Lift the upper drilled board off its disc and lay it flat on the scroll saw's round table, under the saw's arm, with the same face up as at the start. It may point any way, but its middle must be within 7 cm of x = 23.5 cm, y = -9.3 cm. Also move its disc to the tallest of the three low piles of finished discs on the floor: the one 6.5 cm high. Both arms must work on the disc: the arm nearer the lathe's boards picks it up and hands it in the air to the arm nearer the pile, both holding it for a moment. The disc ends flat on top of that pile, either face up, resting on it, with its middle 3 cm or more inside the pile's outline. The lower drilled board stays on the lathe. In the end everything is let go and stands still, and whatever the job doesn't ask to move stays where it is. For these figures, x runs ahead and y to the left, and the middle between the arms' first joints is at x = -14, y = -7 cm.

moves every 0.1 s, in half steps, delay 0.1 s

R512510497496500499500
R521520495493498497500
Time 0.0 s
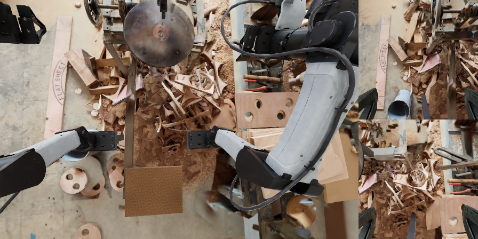C581 R568601309503586550600497500099 L418603312499587550600501501098

R543540492485494495500
R561558488476492495500
R582578482470484496494
R595592475467478499494
R605598466467468501492
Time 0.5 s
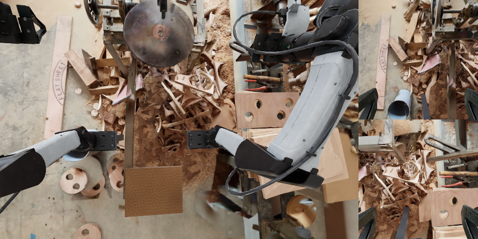C581 R584612306506592538600493499093 L418603312499587550600501501098

R611598465470462503495
R613596464474456504494
R615594464479452505500
R614594462483448506494
R616592460487446505495
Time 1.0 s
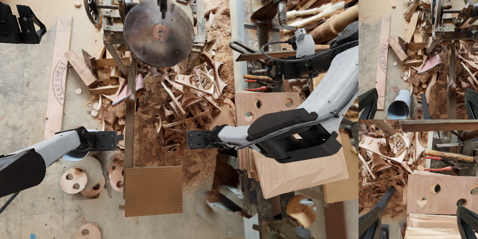C581 R611631299500598520599496517084 L418603312499587550600501501098

R616590462491446504493
R619586463492446502495
R621586463495446497494
R622590458493446495500
R619596455493448495500
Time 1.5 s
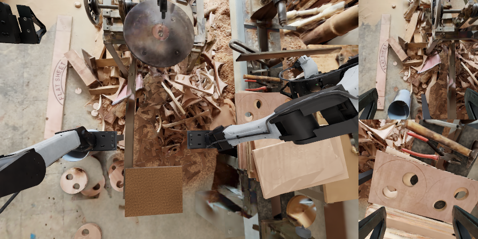C581 R637651291495599513591499542074 L418603312499587550600501501098

R619598455490448494500
R609600455490452494500
R601598457488454494500
R583586461488462494500
R568574466489468496500
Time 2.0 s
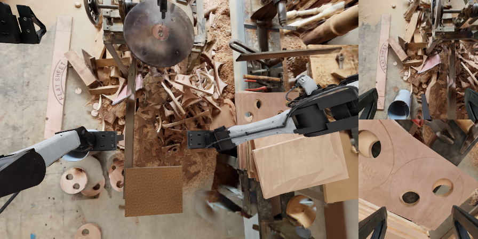C581 R661671283499600507578496563074 L418603312499587550600501501098

R545554471491476498500
R530540479492484502500
R511524483495490503500
R499516488495494507500
R489512488496496509500
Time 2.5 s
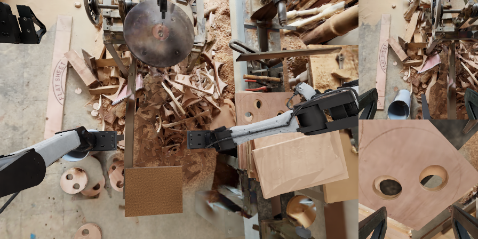C581 R670677281504600504571495570074 L418603312499587550600501501098

R485512487496498509500
R483514487496498511500
R483514487496498511500
R483514487496498511500
R486510491496500509500
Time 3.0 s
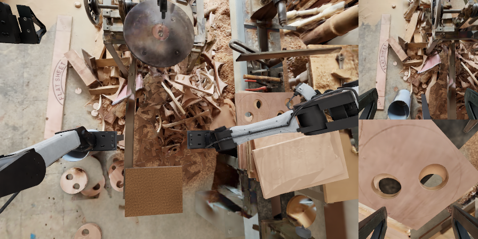C581 R669678280502600503571496571074 L418603312499587550600501501098

R491502496
R496496499
R498496500
hold
hold
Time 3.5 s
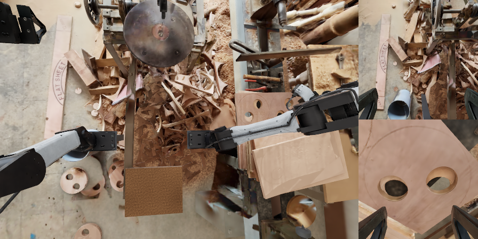C581 R668679279499600502571499571074 L418603312499587550600501501098

hold
R498510500500496500500
R494524501500492500500
R492548502500488500500
R490572500500486500500
R496574501502488498500
R503570503501492496500
R505556505501496496500
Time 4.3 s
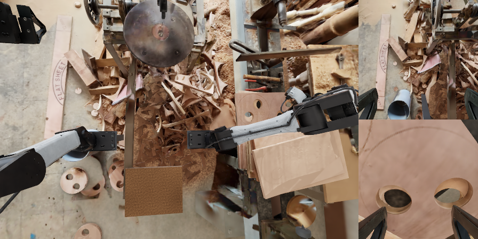C581 R666689278497600501567501574074 L418603312499587550600501501098

R508542506
R505536505
R502534502
R498530500
R496524501
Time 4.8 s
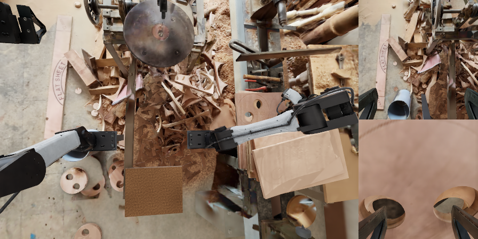C581 R667693279500600502567499574074 L418603312499587550600501501098

R494518501
R494516501
R494516499
R494516499
R494514499
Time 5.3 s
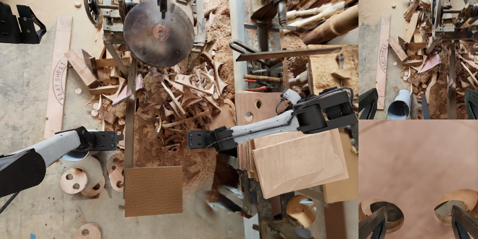C581 R667694279500600502567499575074 L418603312499587550600501501098

R496510501
R498504500
hold
hold
hold
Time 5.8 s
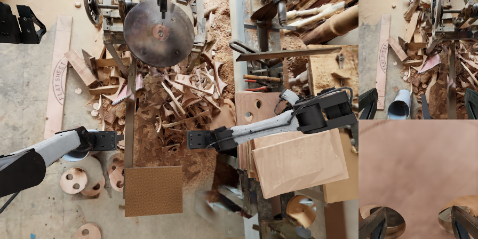C581 R667696279499600502566499575074 L418603312499587550600501501098

hold
R500498500500500500460
R500500500500500500460
R500500500500500500470
R498500498500500500484
R498500498500502500484
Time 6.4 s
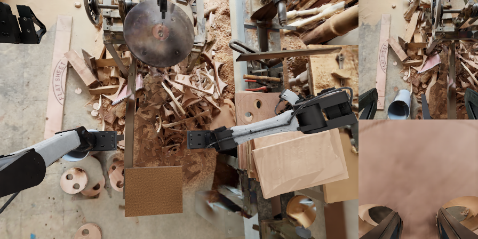C581 R667696279500600502564499577041 L418603312499587550600501501098

R500500498500504500484
R500490498
R498480498
R498470500
R498462500
R498442498
R500424498
R498414498
R500404502
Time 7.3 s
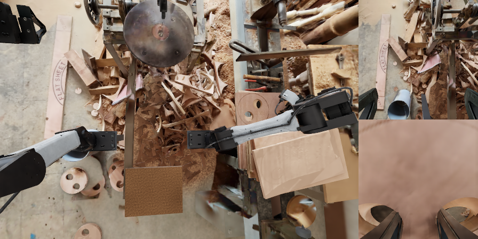C581 R666695278497600501565501576040 L418603312499587550600501501098

R507410505503504495490
R512416506505504493490
R513424505504502491490
R514428507504502491490
R516430507504502491490
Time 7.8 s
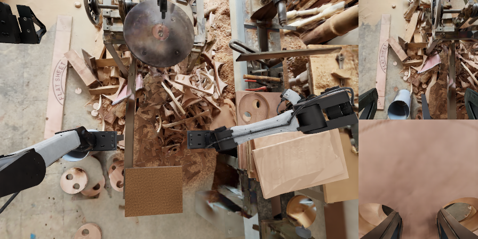C581 R664692278495600500565503576040 L418603312499587550600501501098

R518430506506502490490
R518436508506502488490
R514452507504502491490
R505478505
R500500502
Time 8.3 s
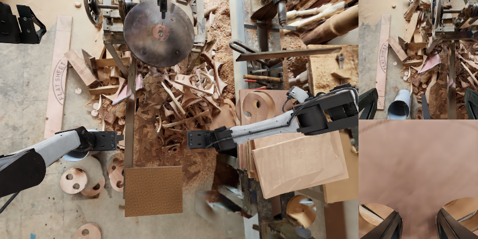C581 R667682279501600502566498575040 L418603312499587550600501501098

R496512501
R496512501
R498512500
R498512500
R498512500
R498512502
R498512500
R500512500
R500510500
R498510500
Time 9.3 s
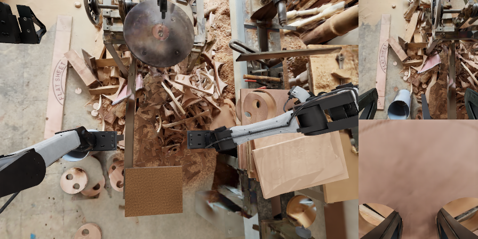C581 R667682279500600502566498575040 L418603312499587550600501501098

R498510500
R498508498
R498506498
hold
hold
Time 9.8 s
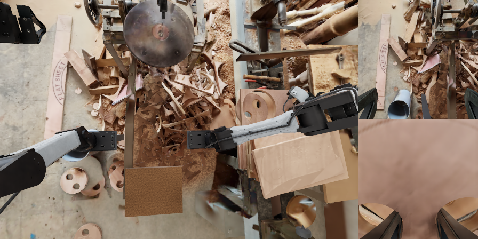C581 R667683279500600502566499575040 L418603312499587550600501501098

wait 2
R493492504
R489482507
R476462513500504500490
R466444522500506500490
R445416531498510500490
R439386538500514498490
R422360538499518496490
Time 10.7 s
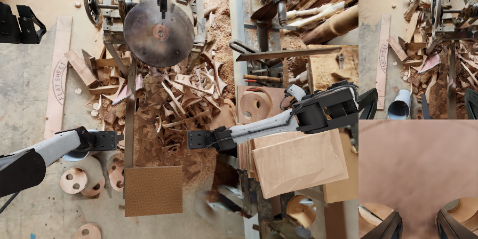C581 R660680282496600500569503573040 L418603312499587550600501501098

R407354535499524496490
R389360525498528498490
R380366521498530498490
R374372512498532500490
R373374508500532498490
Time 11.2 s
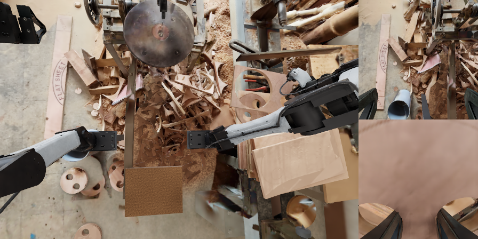C581 R641657290498600501578501563040 L418603312499587550600501501098

R372378504503534497490
R369382503506534499490
R366390504506532499490
R362398508508530500490
R354414516509528502490
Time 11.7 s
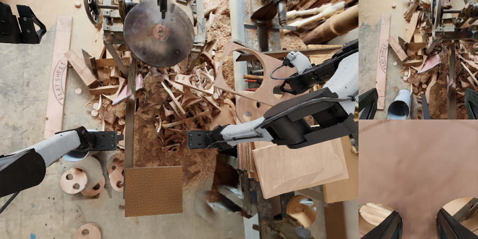C581 R617636293502600504586497550040 L418603312499587550600501501098

R349426522507526505490
R347446530505522505490
R348462536501520506490
R351476538499518506490
R355484539499518504490
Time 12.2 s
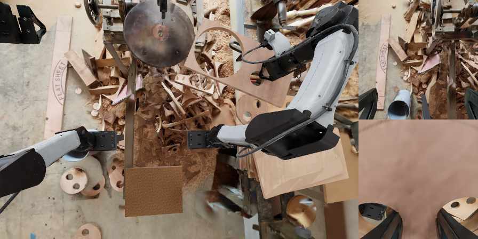C581 R586627301500600503588499547040 L418603312499587550600501501098

R356490534500518502490
R356494534502518500490
R357496530504522499490
R359498528504526499490
R369498527507532503490
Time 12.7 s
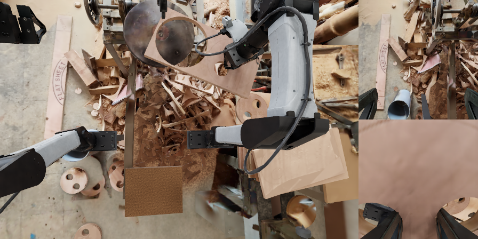C581 R555628306500600499589501546040 L418603312499587550600501501098

R376492532512536506490
R393488536516540507490
R401488541516538507490
R421496540515532505490
R437502537513524503490
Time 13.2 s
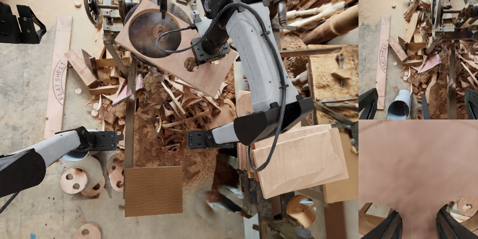C581 R533630309500600499595501531040 L418603312499587550600501501098

R458502532511518502490
R470498529512512499490
R480496529512508499490
R485496526512504497490
R491494523512502497490
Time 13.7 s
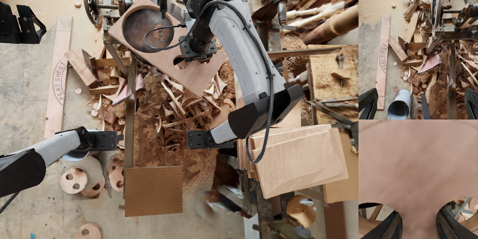C581 R528633310500600498597500524040 L418603312499587550600501501098

R494492520510502500490
R496492519510500500490
R496492519510500500490
R496492519510500500490
R496492519510500500490
R496492519510500500490
R495492515508500500490
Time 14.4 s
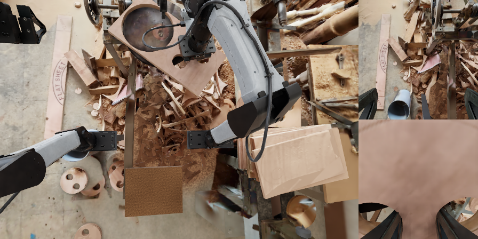C581 R527633311501600499597499523040 L418603312499587550600501501098

R496492511506500501490
R497494507
R498496502
hold
hold
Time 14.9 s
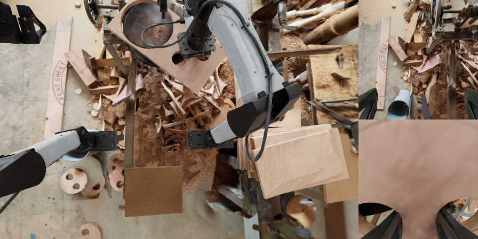C581 R527632313501600502597499523040 L418603312499587550600501501098

hold
R500500500500500500533
R500500498500500500533
R500500498500500500522
R503504493
R503504493
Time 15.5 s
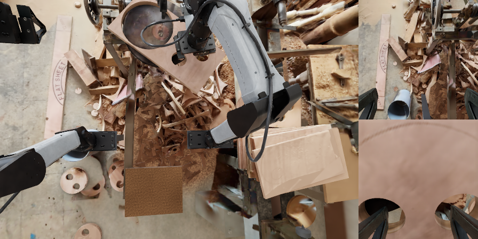C581 R526632313500600504597499523071 L418603312499587550600501501098

R503506493
R503496493500500500500
R503488493502500502500
R503476495505500503500
R503466495509500504500
R523454493512510506500
R543448492514520507500
R573448486512540508500
R596454481508554508500
R609468467502568508500
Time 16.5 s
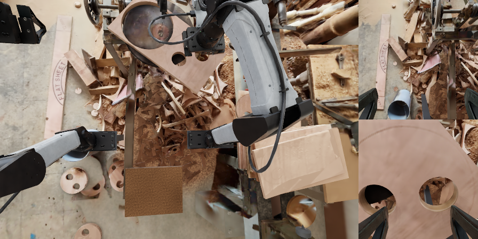C581 R535623313498599513600501508071 L418603312499587550600501501098

R613480456496574509500
R608494449494576510500
R603500446494578510500
R598514443492578510500
R594524446492578510500
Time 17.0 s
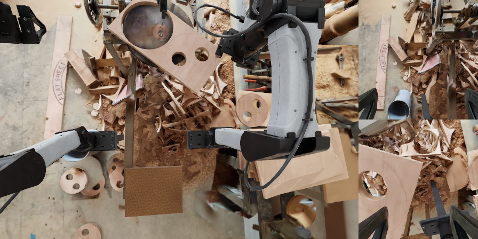C581 R559621304500599513591506458071 L418603312499587550600501501098

R596546452492578508500
R598562460491578506500
R598576470493578504500
R602582479497578503500
R599584484498578500500
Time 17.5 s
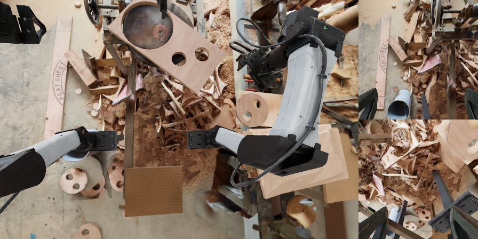C581 R578633295500600504556503417071 L418603312499587550600501501098

R598582488500578498500
R594580491498578498500
R594578489498580498500
R593574483497582497500
R591572477497582497500
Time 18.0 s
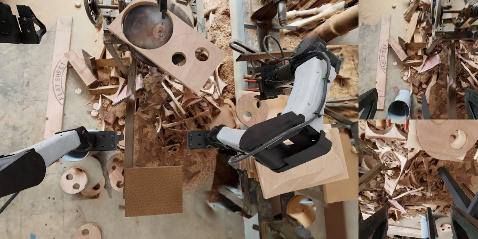C581 R596648291500600501507501400071 L418603312499587550600501501098

R590574472495582497500
R591576465495584497500
R585584458495580497500
R582588455495576497500
R568588456497560495500
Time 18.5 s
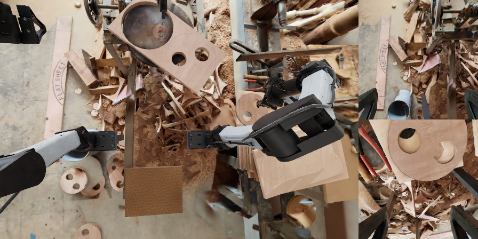C581 R612662285499600499457499410071 L418603312499587550600501501098

R557586461497546495500
R538568469497528495500
R530554477497518495500
R519534483497510497500
R511522485498506498500
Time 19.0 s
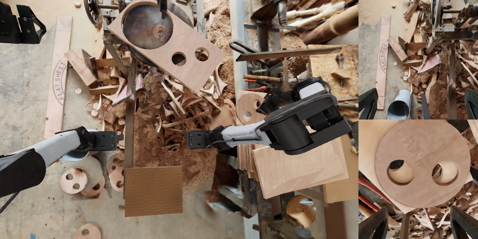C581 R619674280501600500440500420071 L418603312499587550600501501098

R505514487
R500514484494504501500
R496514484495502503500
R496514482495502503500
R496512484495502503500
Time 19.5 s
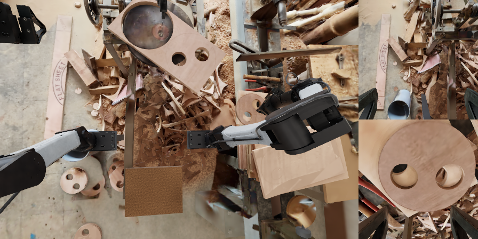C581 R620675280501600500439501421071 L418603312499587550600501501098

R497508488
R499504496
hold
hold
hold
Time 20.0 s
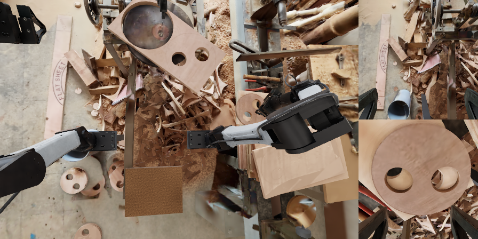C581 R620676279501600498438499421071 L418603312499587550600501501098

R499514496
R501526494
R500552490
R504570491
R507572496
R513566503503498493500
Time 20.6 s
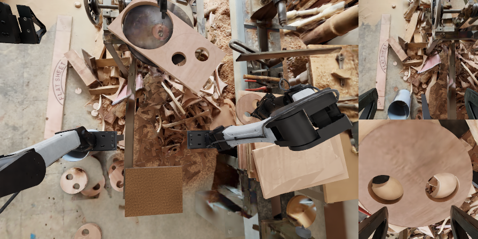C581 R617687276497600496438495422071 L418603312499587550600501501098

R519544510504498491500
R521530512504498491500
R519522510505498493500
R512520508503498495500
R507514505
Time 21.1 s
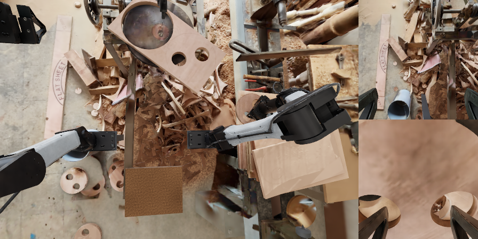C581 R619694276499600497437497422071 L418603312499587550600501501098

R505506503
R505500505
R503500503
hold
hold
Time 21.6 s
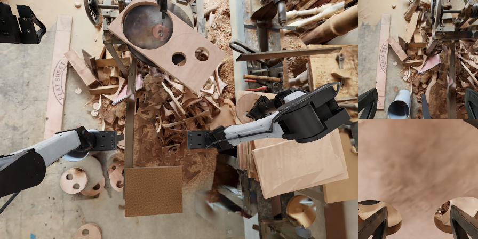C581 R619695277500600497438498422071 L418603312499587550600501501098

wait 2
R500500502502498500460
R500500502502498500460
R500500500502500500473
R500500500502500500485
R500500500500500500485
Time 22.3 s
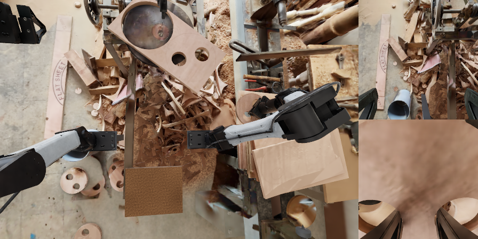C581 R619695277501600497438498421040 L418603312499587550600501501098

R500500500500500500485
R500484500
R500470500
R495442503
R489416507
R494410512
R499418513
R497446513
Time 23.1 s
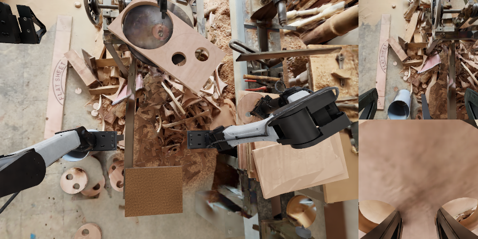C581 R618686276501600497439498421040 L418603312499587550600501501098

R496466509
R500474508
R505474511
R509474512503502495490
R509474514505502495490
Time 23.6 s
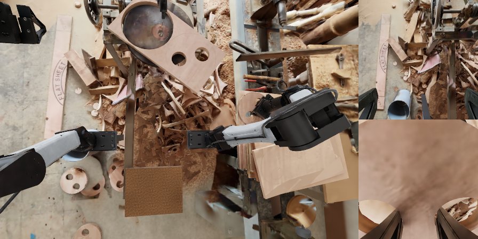C581 R616684276498600496439496421040 L418603312499587550600501501098

R511476512505502495490
R506484509
R501494506
hold
hold
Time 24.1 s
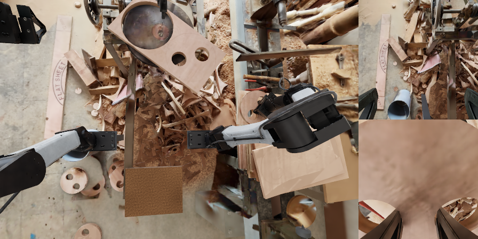C581 R618681277500600498438498422040 L418603312499587550600501501098

hold
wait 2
R497488503502498500490
R491474506504496499490
R479446515512486499490
R468424523520476500490
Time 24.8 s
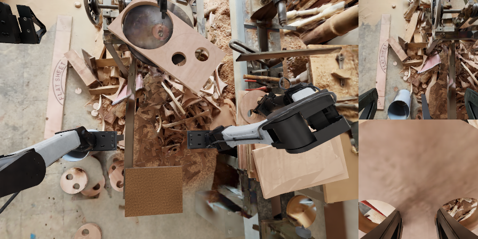C581 R616678278500600500439500421040 L418603312499587550600501501098

R455404535533462501490
R441396540543450501490
R428394545549440499490 L508502500502504498500
R419392549554436496490 L515502503503506495500
R413396550556432494490 L531506503504512491500
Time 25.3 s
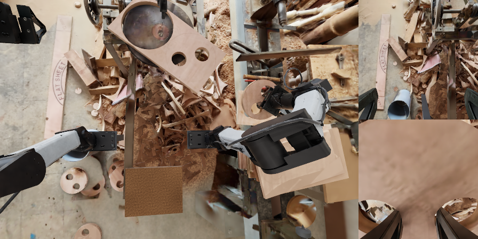C581 R607657284503596526462525411040 L418603312500587549600500500098

R409400551557432491490 L544506504507518486500
R407402550559432489490 L563506506512526479492
R405400550562432484490 L576504508515532474492
R402400549564432482490 L592502508520540469491
R400398547565434479490 L602500508523544466495
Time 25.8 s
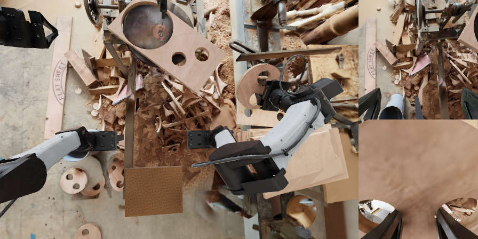C581 R591637291496582557500557418040 L428606312516584551599489487089

R397398542567434481490 L610494504526548461492
R394394538569436480490 L613488503528550459494
R391394533570434482490 L613482501530550459491
R387392527570434484490 L613480499531552456494
R385394520569432487490 L607476494533550456492
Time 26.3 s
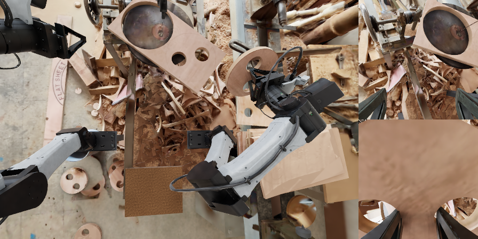C581 R571618295480557579534580451040 L448608311549570551586470459075

R384394514571432486490 L605472491533550454495
R387396509571428486490 L601468485533550454492
R390398504571428486490 L598464482532550452494
R395410497569426487490 L591464477532550452492
R398420494566426485490 L586462473532550450494
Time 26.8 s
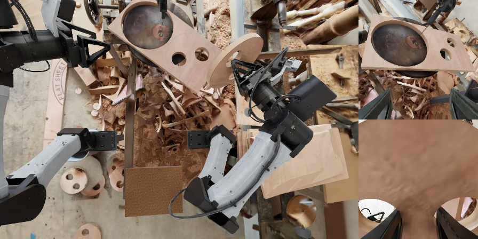C581 R549603294448531580550586499040 L466608308578547542561459433063

R401434489566426485490 L577462470532550452492
R403444487566426485490 L573462467530552452494
R407454486567426487490 L562464468529548457492
R409460486569428487490 L554466467528546459494
R408470484570430491490 L543468472525540466492
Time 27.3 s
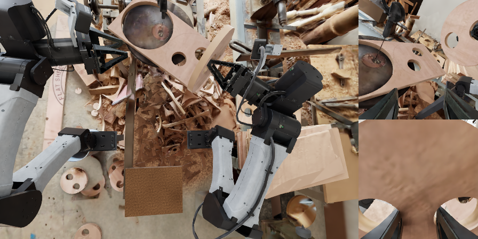C581 R529595290417513554543576549040 L480606304595520523529456415050

R406480484570432492490 L536470478524534470494
R407490480570436494490 L527474484521528477500
R410492475571440498490 L520482487516522482500
R423496474568452503490 L514482491513518485500
R435498474563460506490 L512486491511514487500
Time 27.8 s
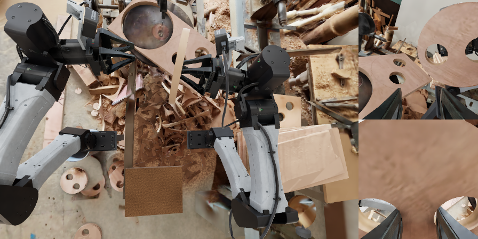C581 R510597285401504515515556582040 L485604302599504510511461409044

R454494479553472509490 L508490492508510492500
R466490487547480508490 L506492492507508494500
R482488494536490506490 L505494493505506497500
R492492500528496504490 L505500493503506497500
R499496504519500504490 L503506495
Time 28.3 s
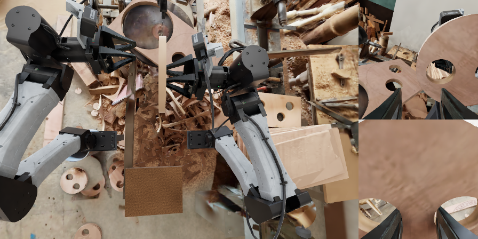C581 R503597282400501502502542591040 L486602301600500507506464407044

R499498504517500502490 L503508495
R499500504515500503490 L503506495
R499500504513500503490 L502502498
R499500504511500504490
R499498504509500502490
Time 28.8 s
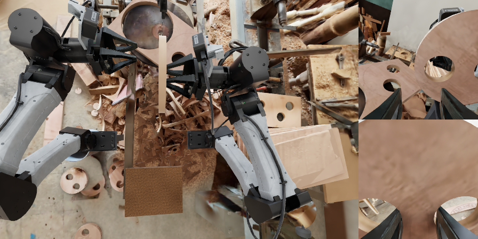C581 R503597282400499502502536593040 L486602300600500504504465406044

R498498502
R500498502
hold
hold
hold
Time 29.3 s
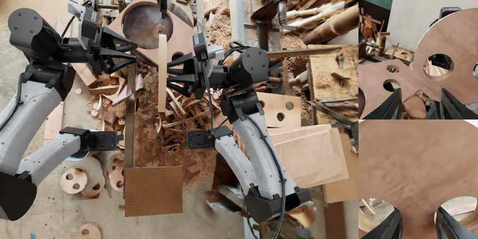C581 R503597283400498502501534594040 L486602300600500504504465406044

hold
L511500502
L524502505498502500500
L545502508498506500500
L561498515498504500500
L561486517
L555474516508496498500
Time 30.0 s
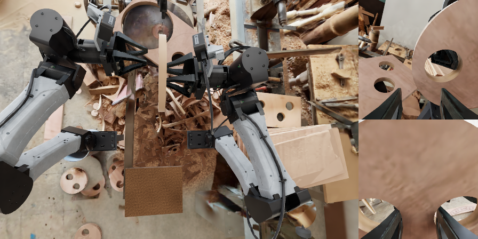C581 R503597283400499502501534594040 L495607300600501497498459409044

L540470516512492497500
L530474516510492498500
L524476517510492498500
L524476515509494496500
L518476515509494496500
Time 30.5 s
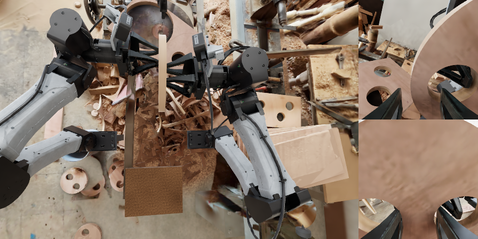C581 R503597283400499502501534594040 L502606300600502498499459409044

L509476512509494496500
L503474512509494496500
L502474510509496496500
L502474510509496496500
L502474508507496496500
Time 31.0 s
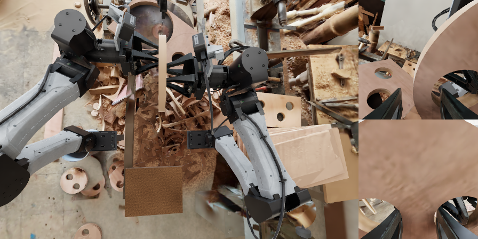C581 R503597283400499502501534594040 L503606301600502499500460408044

L502478508508498498500
L501484504
L500492502
hold
L500506500
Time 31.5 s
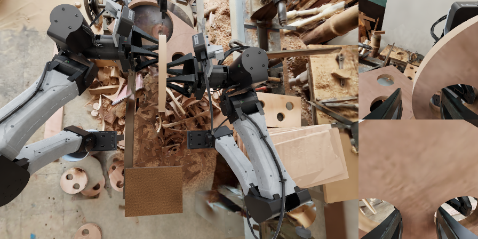C581 R503597283400499502501534594040 L503602302600500500500464407044

L500504498
L500504498
hold
hold
L500500498500500500464
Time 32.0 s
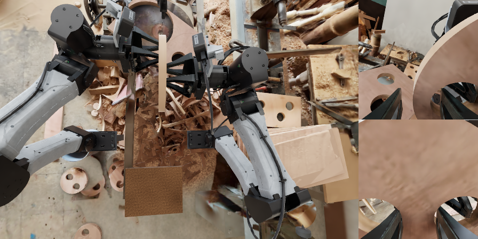C581 R503597283400499502501534594040 L503603302600501500501463407044

L500500500500500498464
L500500500500500498483
L498500502498498498490
L498500502498498498490
L498500502498498498490
hold
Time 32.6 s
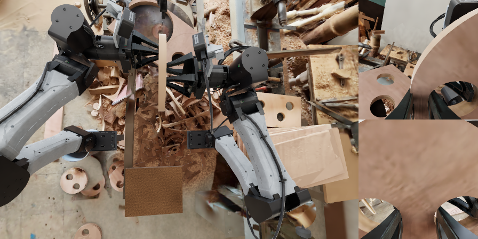C581 R503597283400499502502535594040 L503603301600501500500465406019

hold
hold
hold
hold
R500498498500498500523
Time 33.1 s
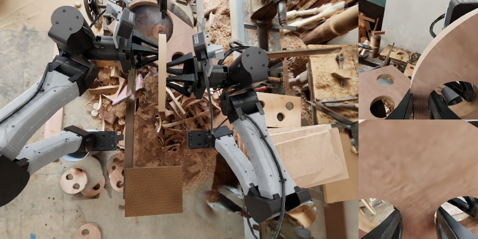C581 R503597283400499502502535594040 L503603301600500500500465406019

R500498498500498500523
R500500498500500500517
hold
R499500504
R501500504
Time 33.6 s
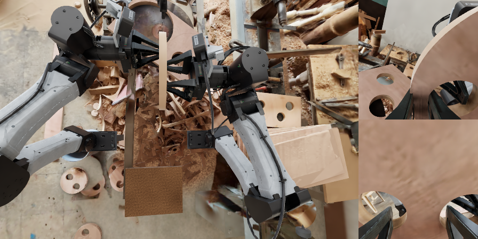C581 R503597282400499500500534594061 L503603302600500501501462408019

R513500505 L493500497
R528500504 L485500497
R543502507498512500500 L467504497499498504490
R551502507498520498500 L448508497495494505490
R544508503496520499500 L429522493486488511490
R533516503489516498500 L422536489477484515490
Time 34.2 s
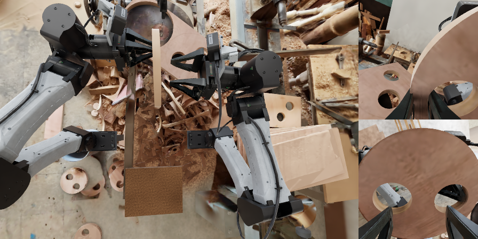C581 R511594284401498511510529595061 L496604304600502507507461408019

R517522504487508499500 L407560486461476519490
R507526505485504499500 L396582484449470522490
R503524505485502499500 L385602483437464522490
R501524504488502501500 L385610479433460519490
R501522504490500500500 L386616474430456516490
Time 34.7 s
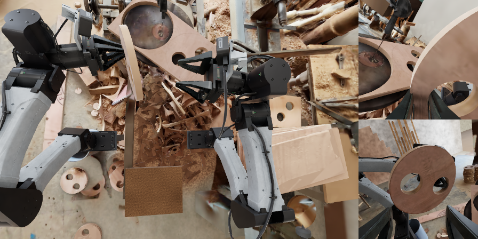C581 R512594283401498515513529595061 L473616307593519531536442427019

R503520503490500500500 L389616470431452511490
R501512504492500500500 L390616465434452509490
R501508504494502499500 L391614463436450508490
R501506504 L391614461440450507490
R500506502 L390616459442450505490
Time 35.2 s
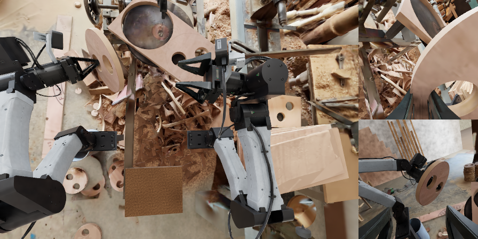C581 R513596283401498515514532594061 L446637305572544554563427474019

L391618453441450503490
L392614446445450500490
L398610437447452500490
L400608430449452499490
L406606421450454497490
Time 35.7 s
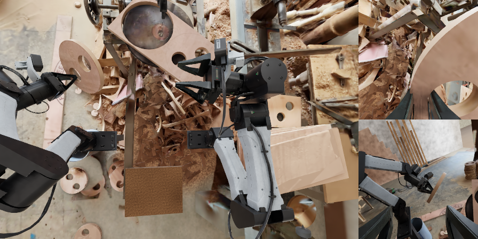C581 R513596283401499515514534593061 L419661296546567558565430529019

L407604416452454496490
L412602409456454496490
L415600404456454496490
L421598397458454495490
L425598394458454495490
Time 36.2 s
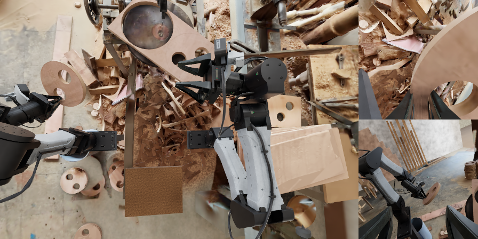C581 R513597283401499515514534593061 L398680280527582550549444567019

L430596391460452497490
L430594389462452496490
L429592385463450500490
L425590384464450502490
L422588382464448506490
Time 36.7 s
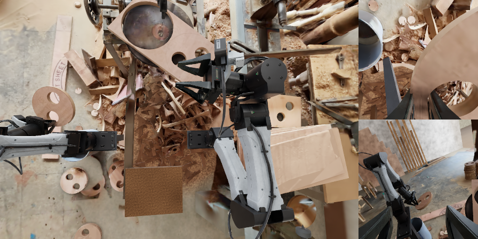C581 R513597283401499515514533593061 L381702254512594531516467593019

L424586380466448505490
L427586377467446509490
L429588375468446511490
L434584380470446513490
L437578383472448514490
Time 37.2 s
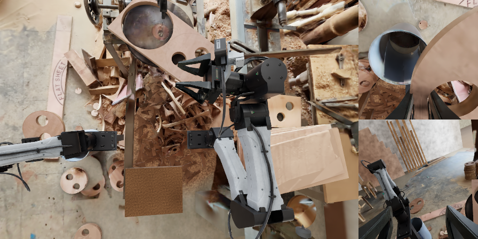C581 R513597283401499515514533593061 L365720229496599511483488598019

L445564402476456513490
L455554416480462513490
L470540441486472509490
L483530459491478506490
L497520478496486501490
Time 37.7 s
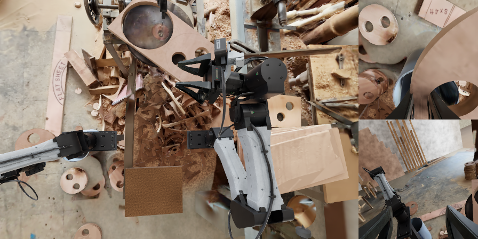C581 R513597283401499515514533593061 L355730212485599495461499592019

L506514492500492498490
L510510500501496496490
L515510503503496495490
L517510504505498493490
L518510506505498493490
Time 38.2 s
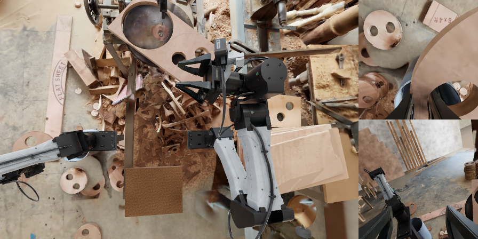C581 R513597283401499515514533593061 L354730211483598493458499591019

L518510506503498493490
L513506505503498495490
L509504504
L507502503
L505500503
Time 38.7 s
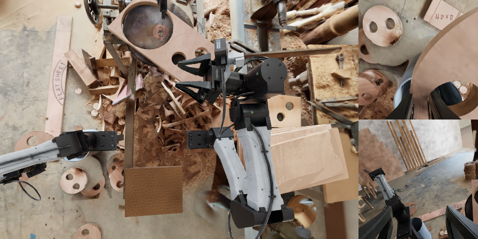C581 R513597283401499515514533593061 L356731211486599494457499590019

L504500501
hold
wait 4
L508502490502496500490
L513502477504490499490
L528504451508478500490
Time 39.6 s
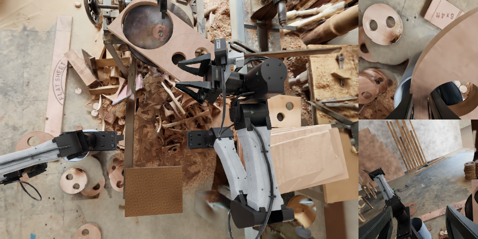C581 R513597283401499515514533593061 L357731210486599495455499589019

L540508432512470499490
L560512413514458499490
L574516401516450500490
L588520398519442502490
L598524396519438504490
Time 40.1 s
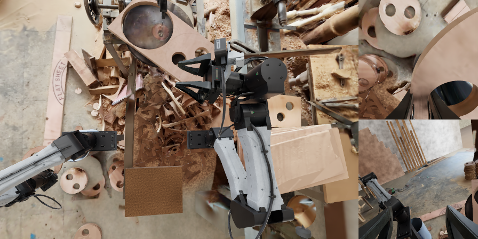C581 R513597283401499515514533593061 L372734191488599499428492569019

L609532408517438502490
L613540419515438503490
L612552444514442497490
L610560461510446492490
L586564481505458487490
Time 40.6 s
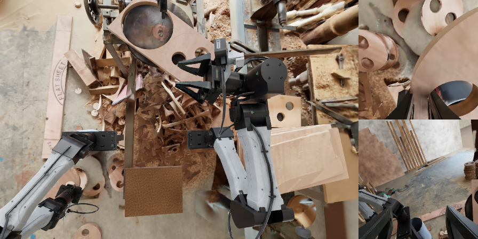C581 R513597283401499515514533593061 L395742174488599501406489532019

L569564489500468482490
L541552493496482480490
L529542491494488481490
L516522488493494487490
L509510486492496492490
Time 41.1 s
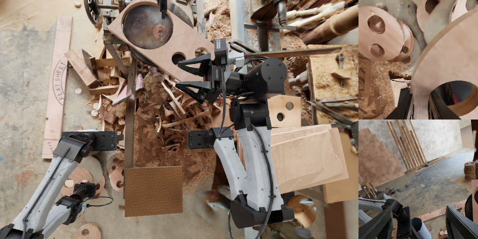C581 R513597283401499515514533593061 L407753175498600502401498514019

L504502489495498495490
L502502491
L501502496
L501500496
hold
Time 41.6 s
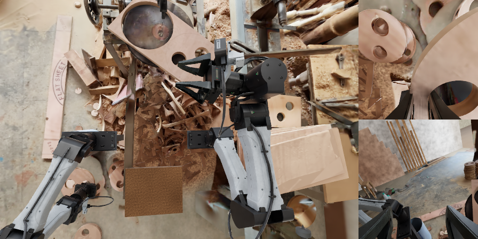C581 R513597283401499515514533593061 L408754173499600501401499512019

hold
hold
hold
hold
hold
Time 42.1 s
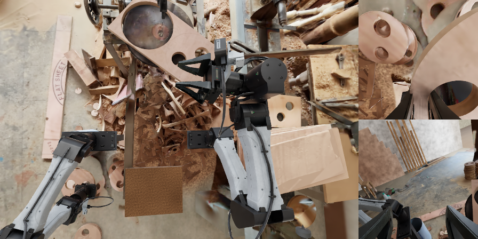C581 R513597283401499515514533593061 L408754173500600500401500512019

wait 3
L503504503502494500490
L503506503502488500490
L509514504502474502490
L513518505502464502490
L519528504500448500490
L525534503500436500490
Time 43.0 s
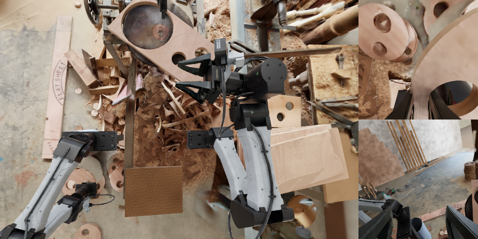C581 R513597283401499515514533593061 L409756175501600502400501499019

L531542499498422500490
L535546500496410501490
L537550502494402501490
L538554504494396501490
L536556506494394501490
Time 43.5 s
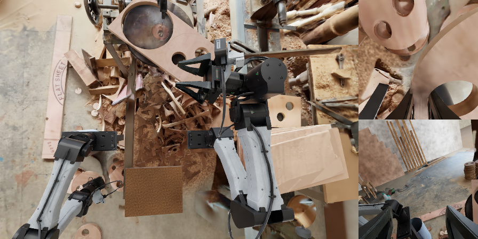C581 R513597283401499515514533593061 L416767179501600503414503449019

L534556507494392499490
L533558509494390499490
L534560513494390499490
L534562515494390499490
L533564519494392499490
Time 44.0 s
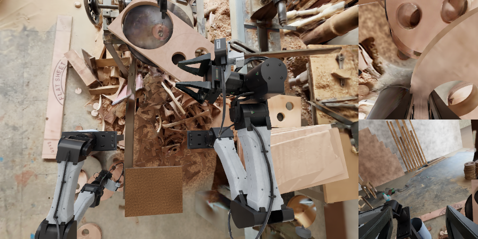C581 R513597283401499515514533593061 L423780184501600503464503407019

L529568518494400499490
L526570517494406499490
L520572514494422499490
L517572511496436499490
L511560504496456499490
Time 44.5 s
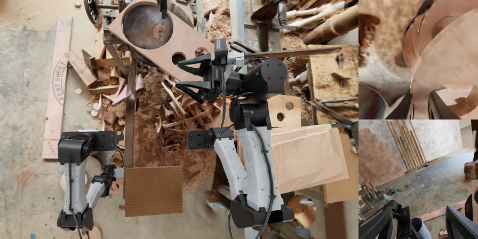C581 R513596283401499515514533593061 L426796189501600501516501401019

L508548500498470500490
L506530501498482500490
L507520503500488500490
L506514507502492500490
L506516509502494500490
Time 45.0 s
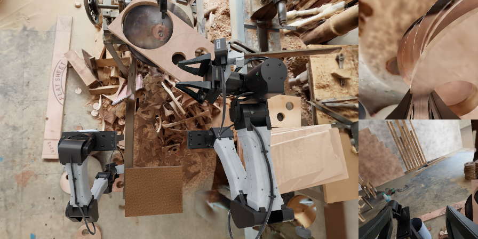C581 R513596283401499515514533593061 L427803188500600499528499404019

L506516509
L507516511
L507510511
L507508515506496499490
L508508517
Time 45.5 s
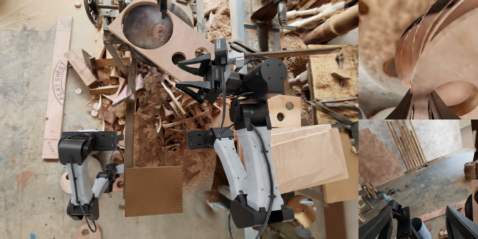C581 R513596283401499515514533593061 L427805188500600499528499404019

L508508517
L507508515
L508508517
L508508517
L507508515
L508508517
L508508517
L507508515
L508508517
L507508515
L505504511504496499537
L503500505504496499537
L504498507504498499524
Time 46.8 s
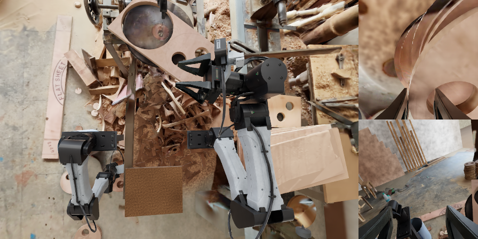C581 R513596283401499515514533593061 L426805186500600498529498404054

L502494510
L503490512
L505486511
L504482507
L503476495
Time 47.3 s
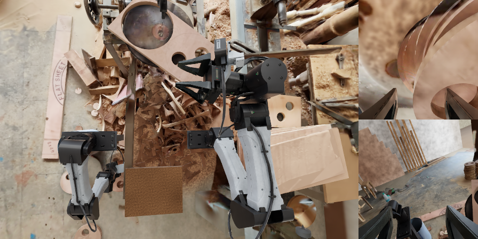C581 R513596283401499515514533593061 L427805189500600500529500404054

L502468481
L502462471
L501454469
L502448471
L503438477
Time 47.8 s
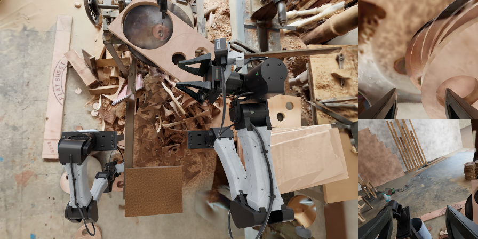C581 R513596283401499515514533593061 L427800191500600502529502404054

L503432477
L501432477
L501434475
L501454475
L503472479
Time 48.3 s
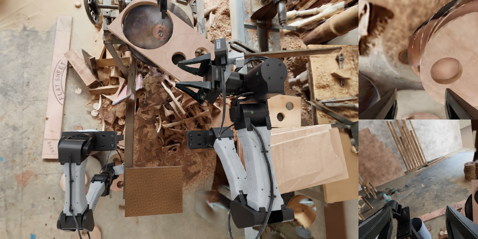C581 R513596283401499515514533593061 L427788190500600502529502404054

L502486481
L503490487
L502490489
L504490489
L502490489
L501492487
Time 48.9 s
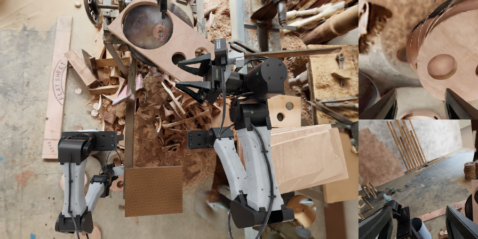C581 R513596283401499515514533593061 L427787189500600501529501404054

L502494491
hold
L503500503
L501502506
L503502503
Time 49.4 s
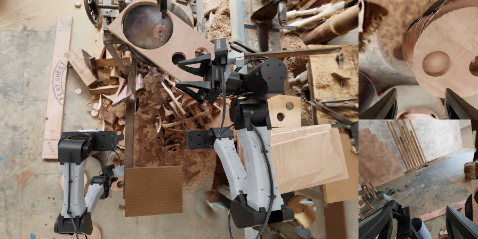C581 R513596283401499515514533593061 L427786187500600500529500404054

L501502504
L501502504
L501502504
L501502504
L501502504
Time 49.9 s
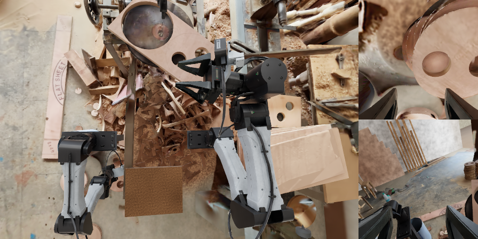C581 R513596283401499515514533593061 L427786187500600500529500404054

L501502504
L501502504
L501502504
hold
hold
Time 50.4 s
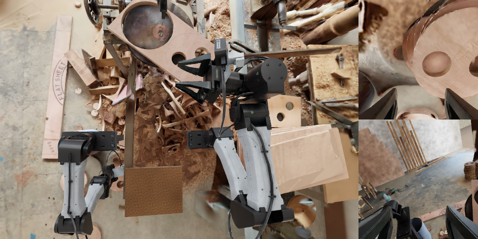C581 R513596283401499515514533593061 L427786187500600500529500404054

done
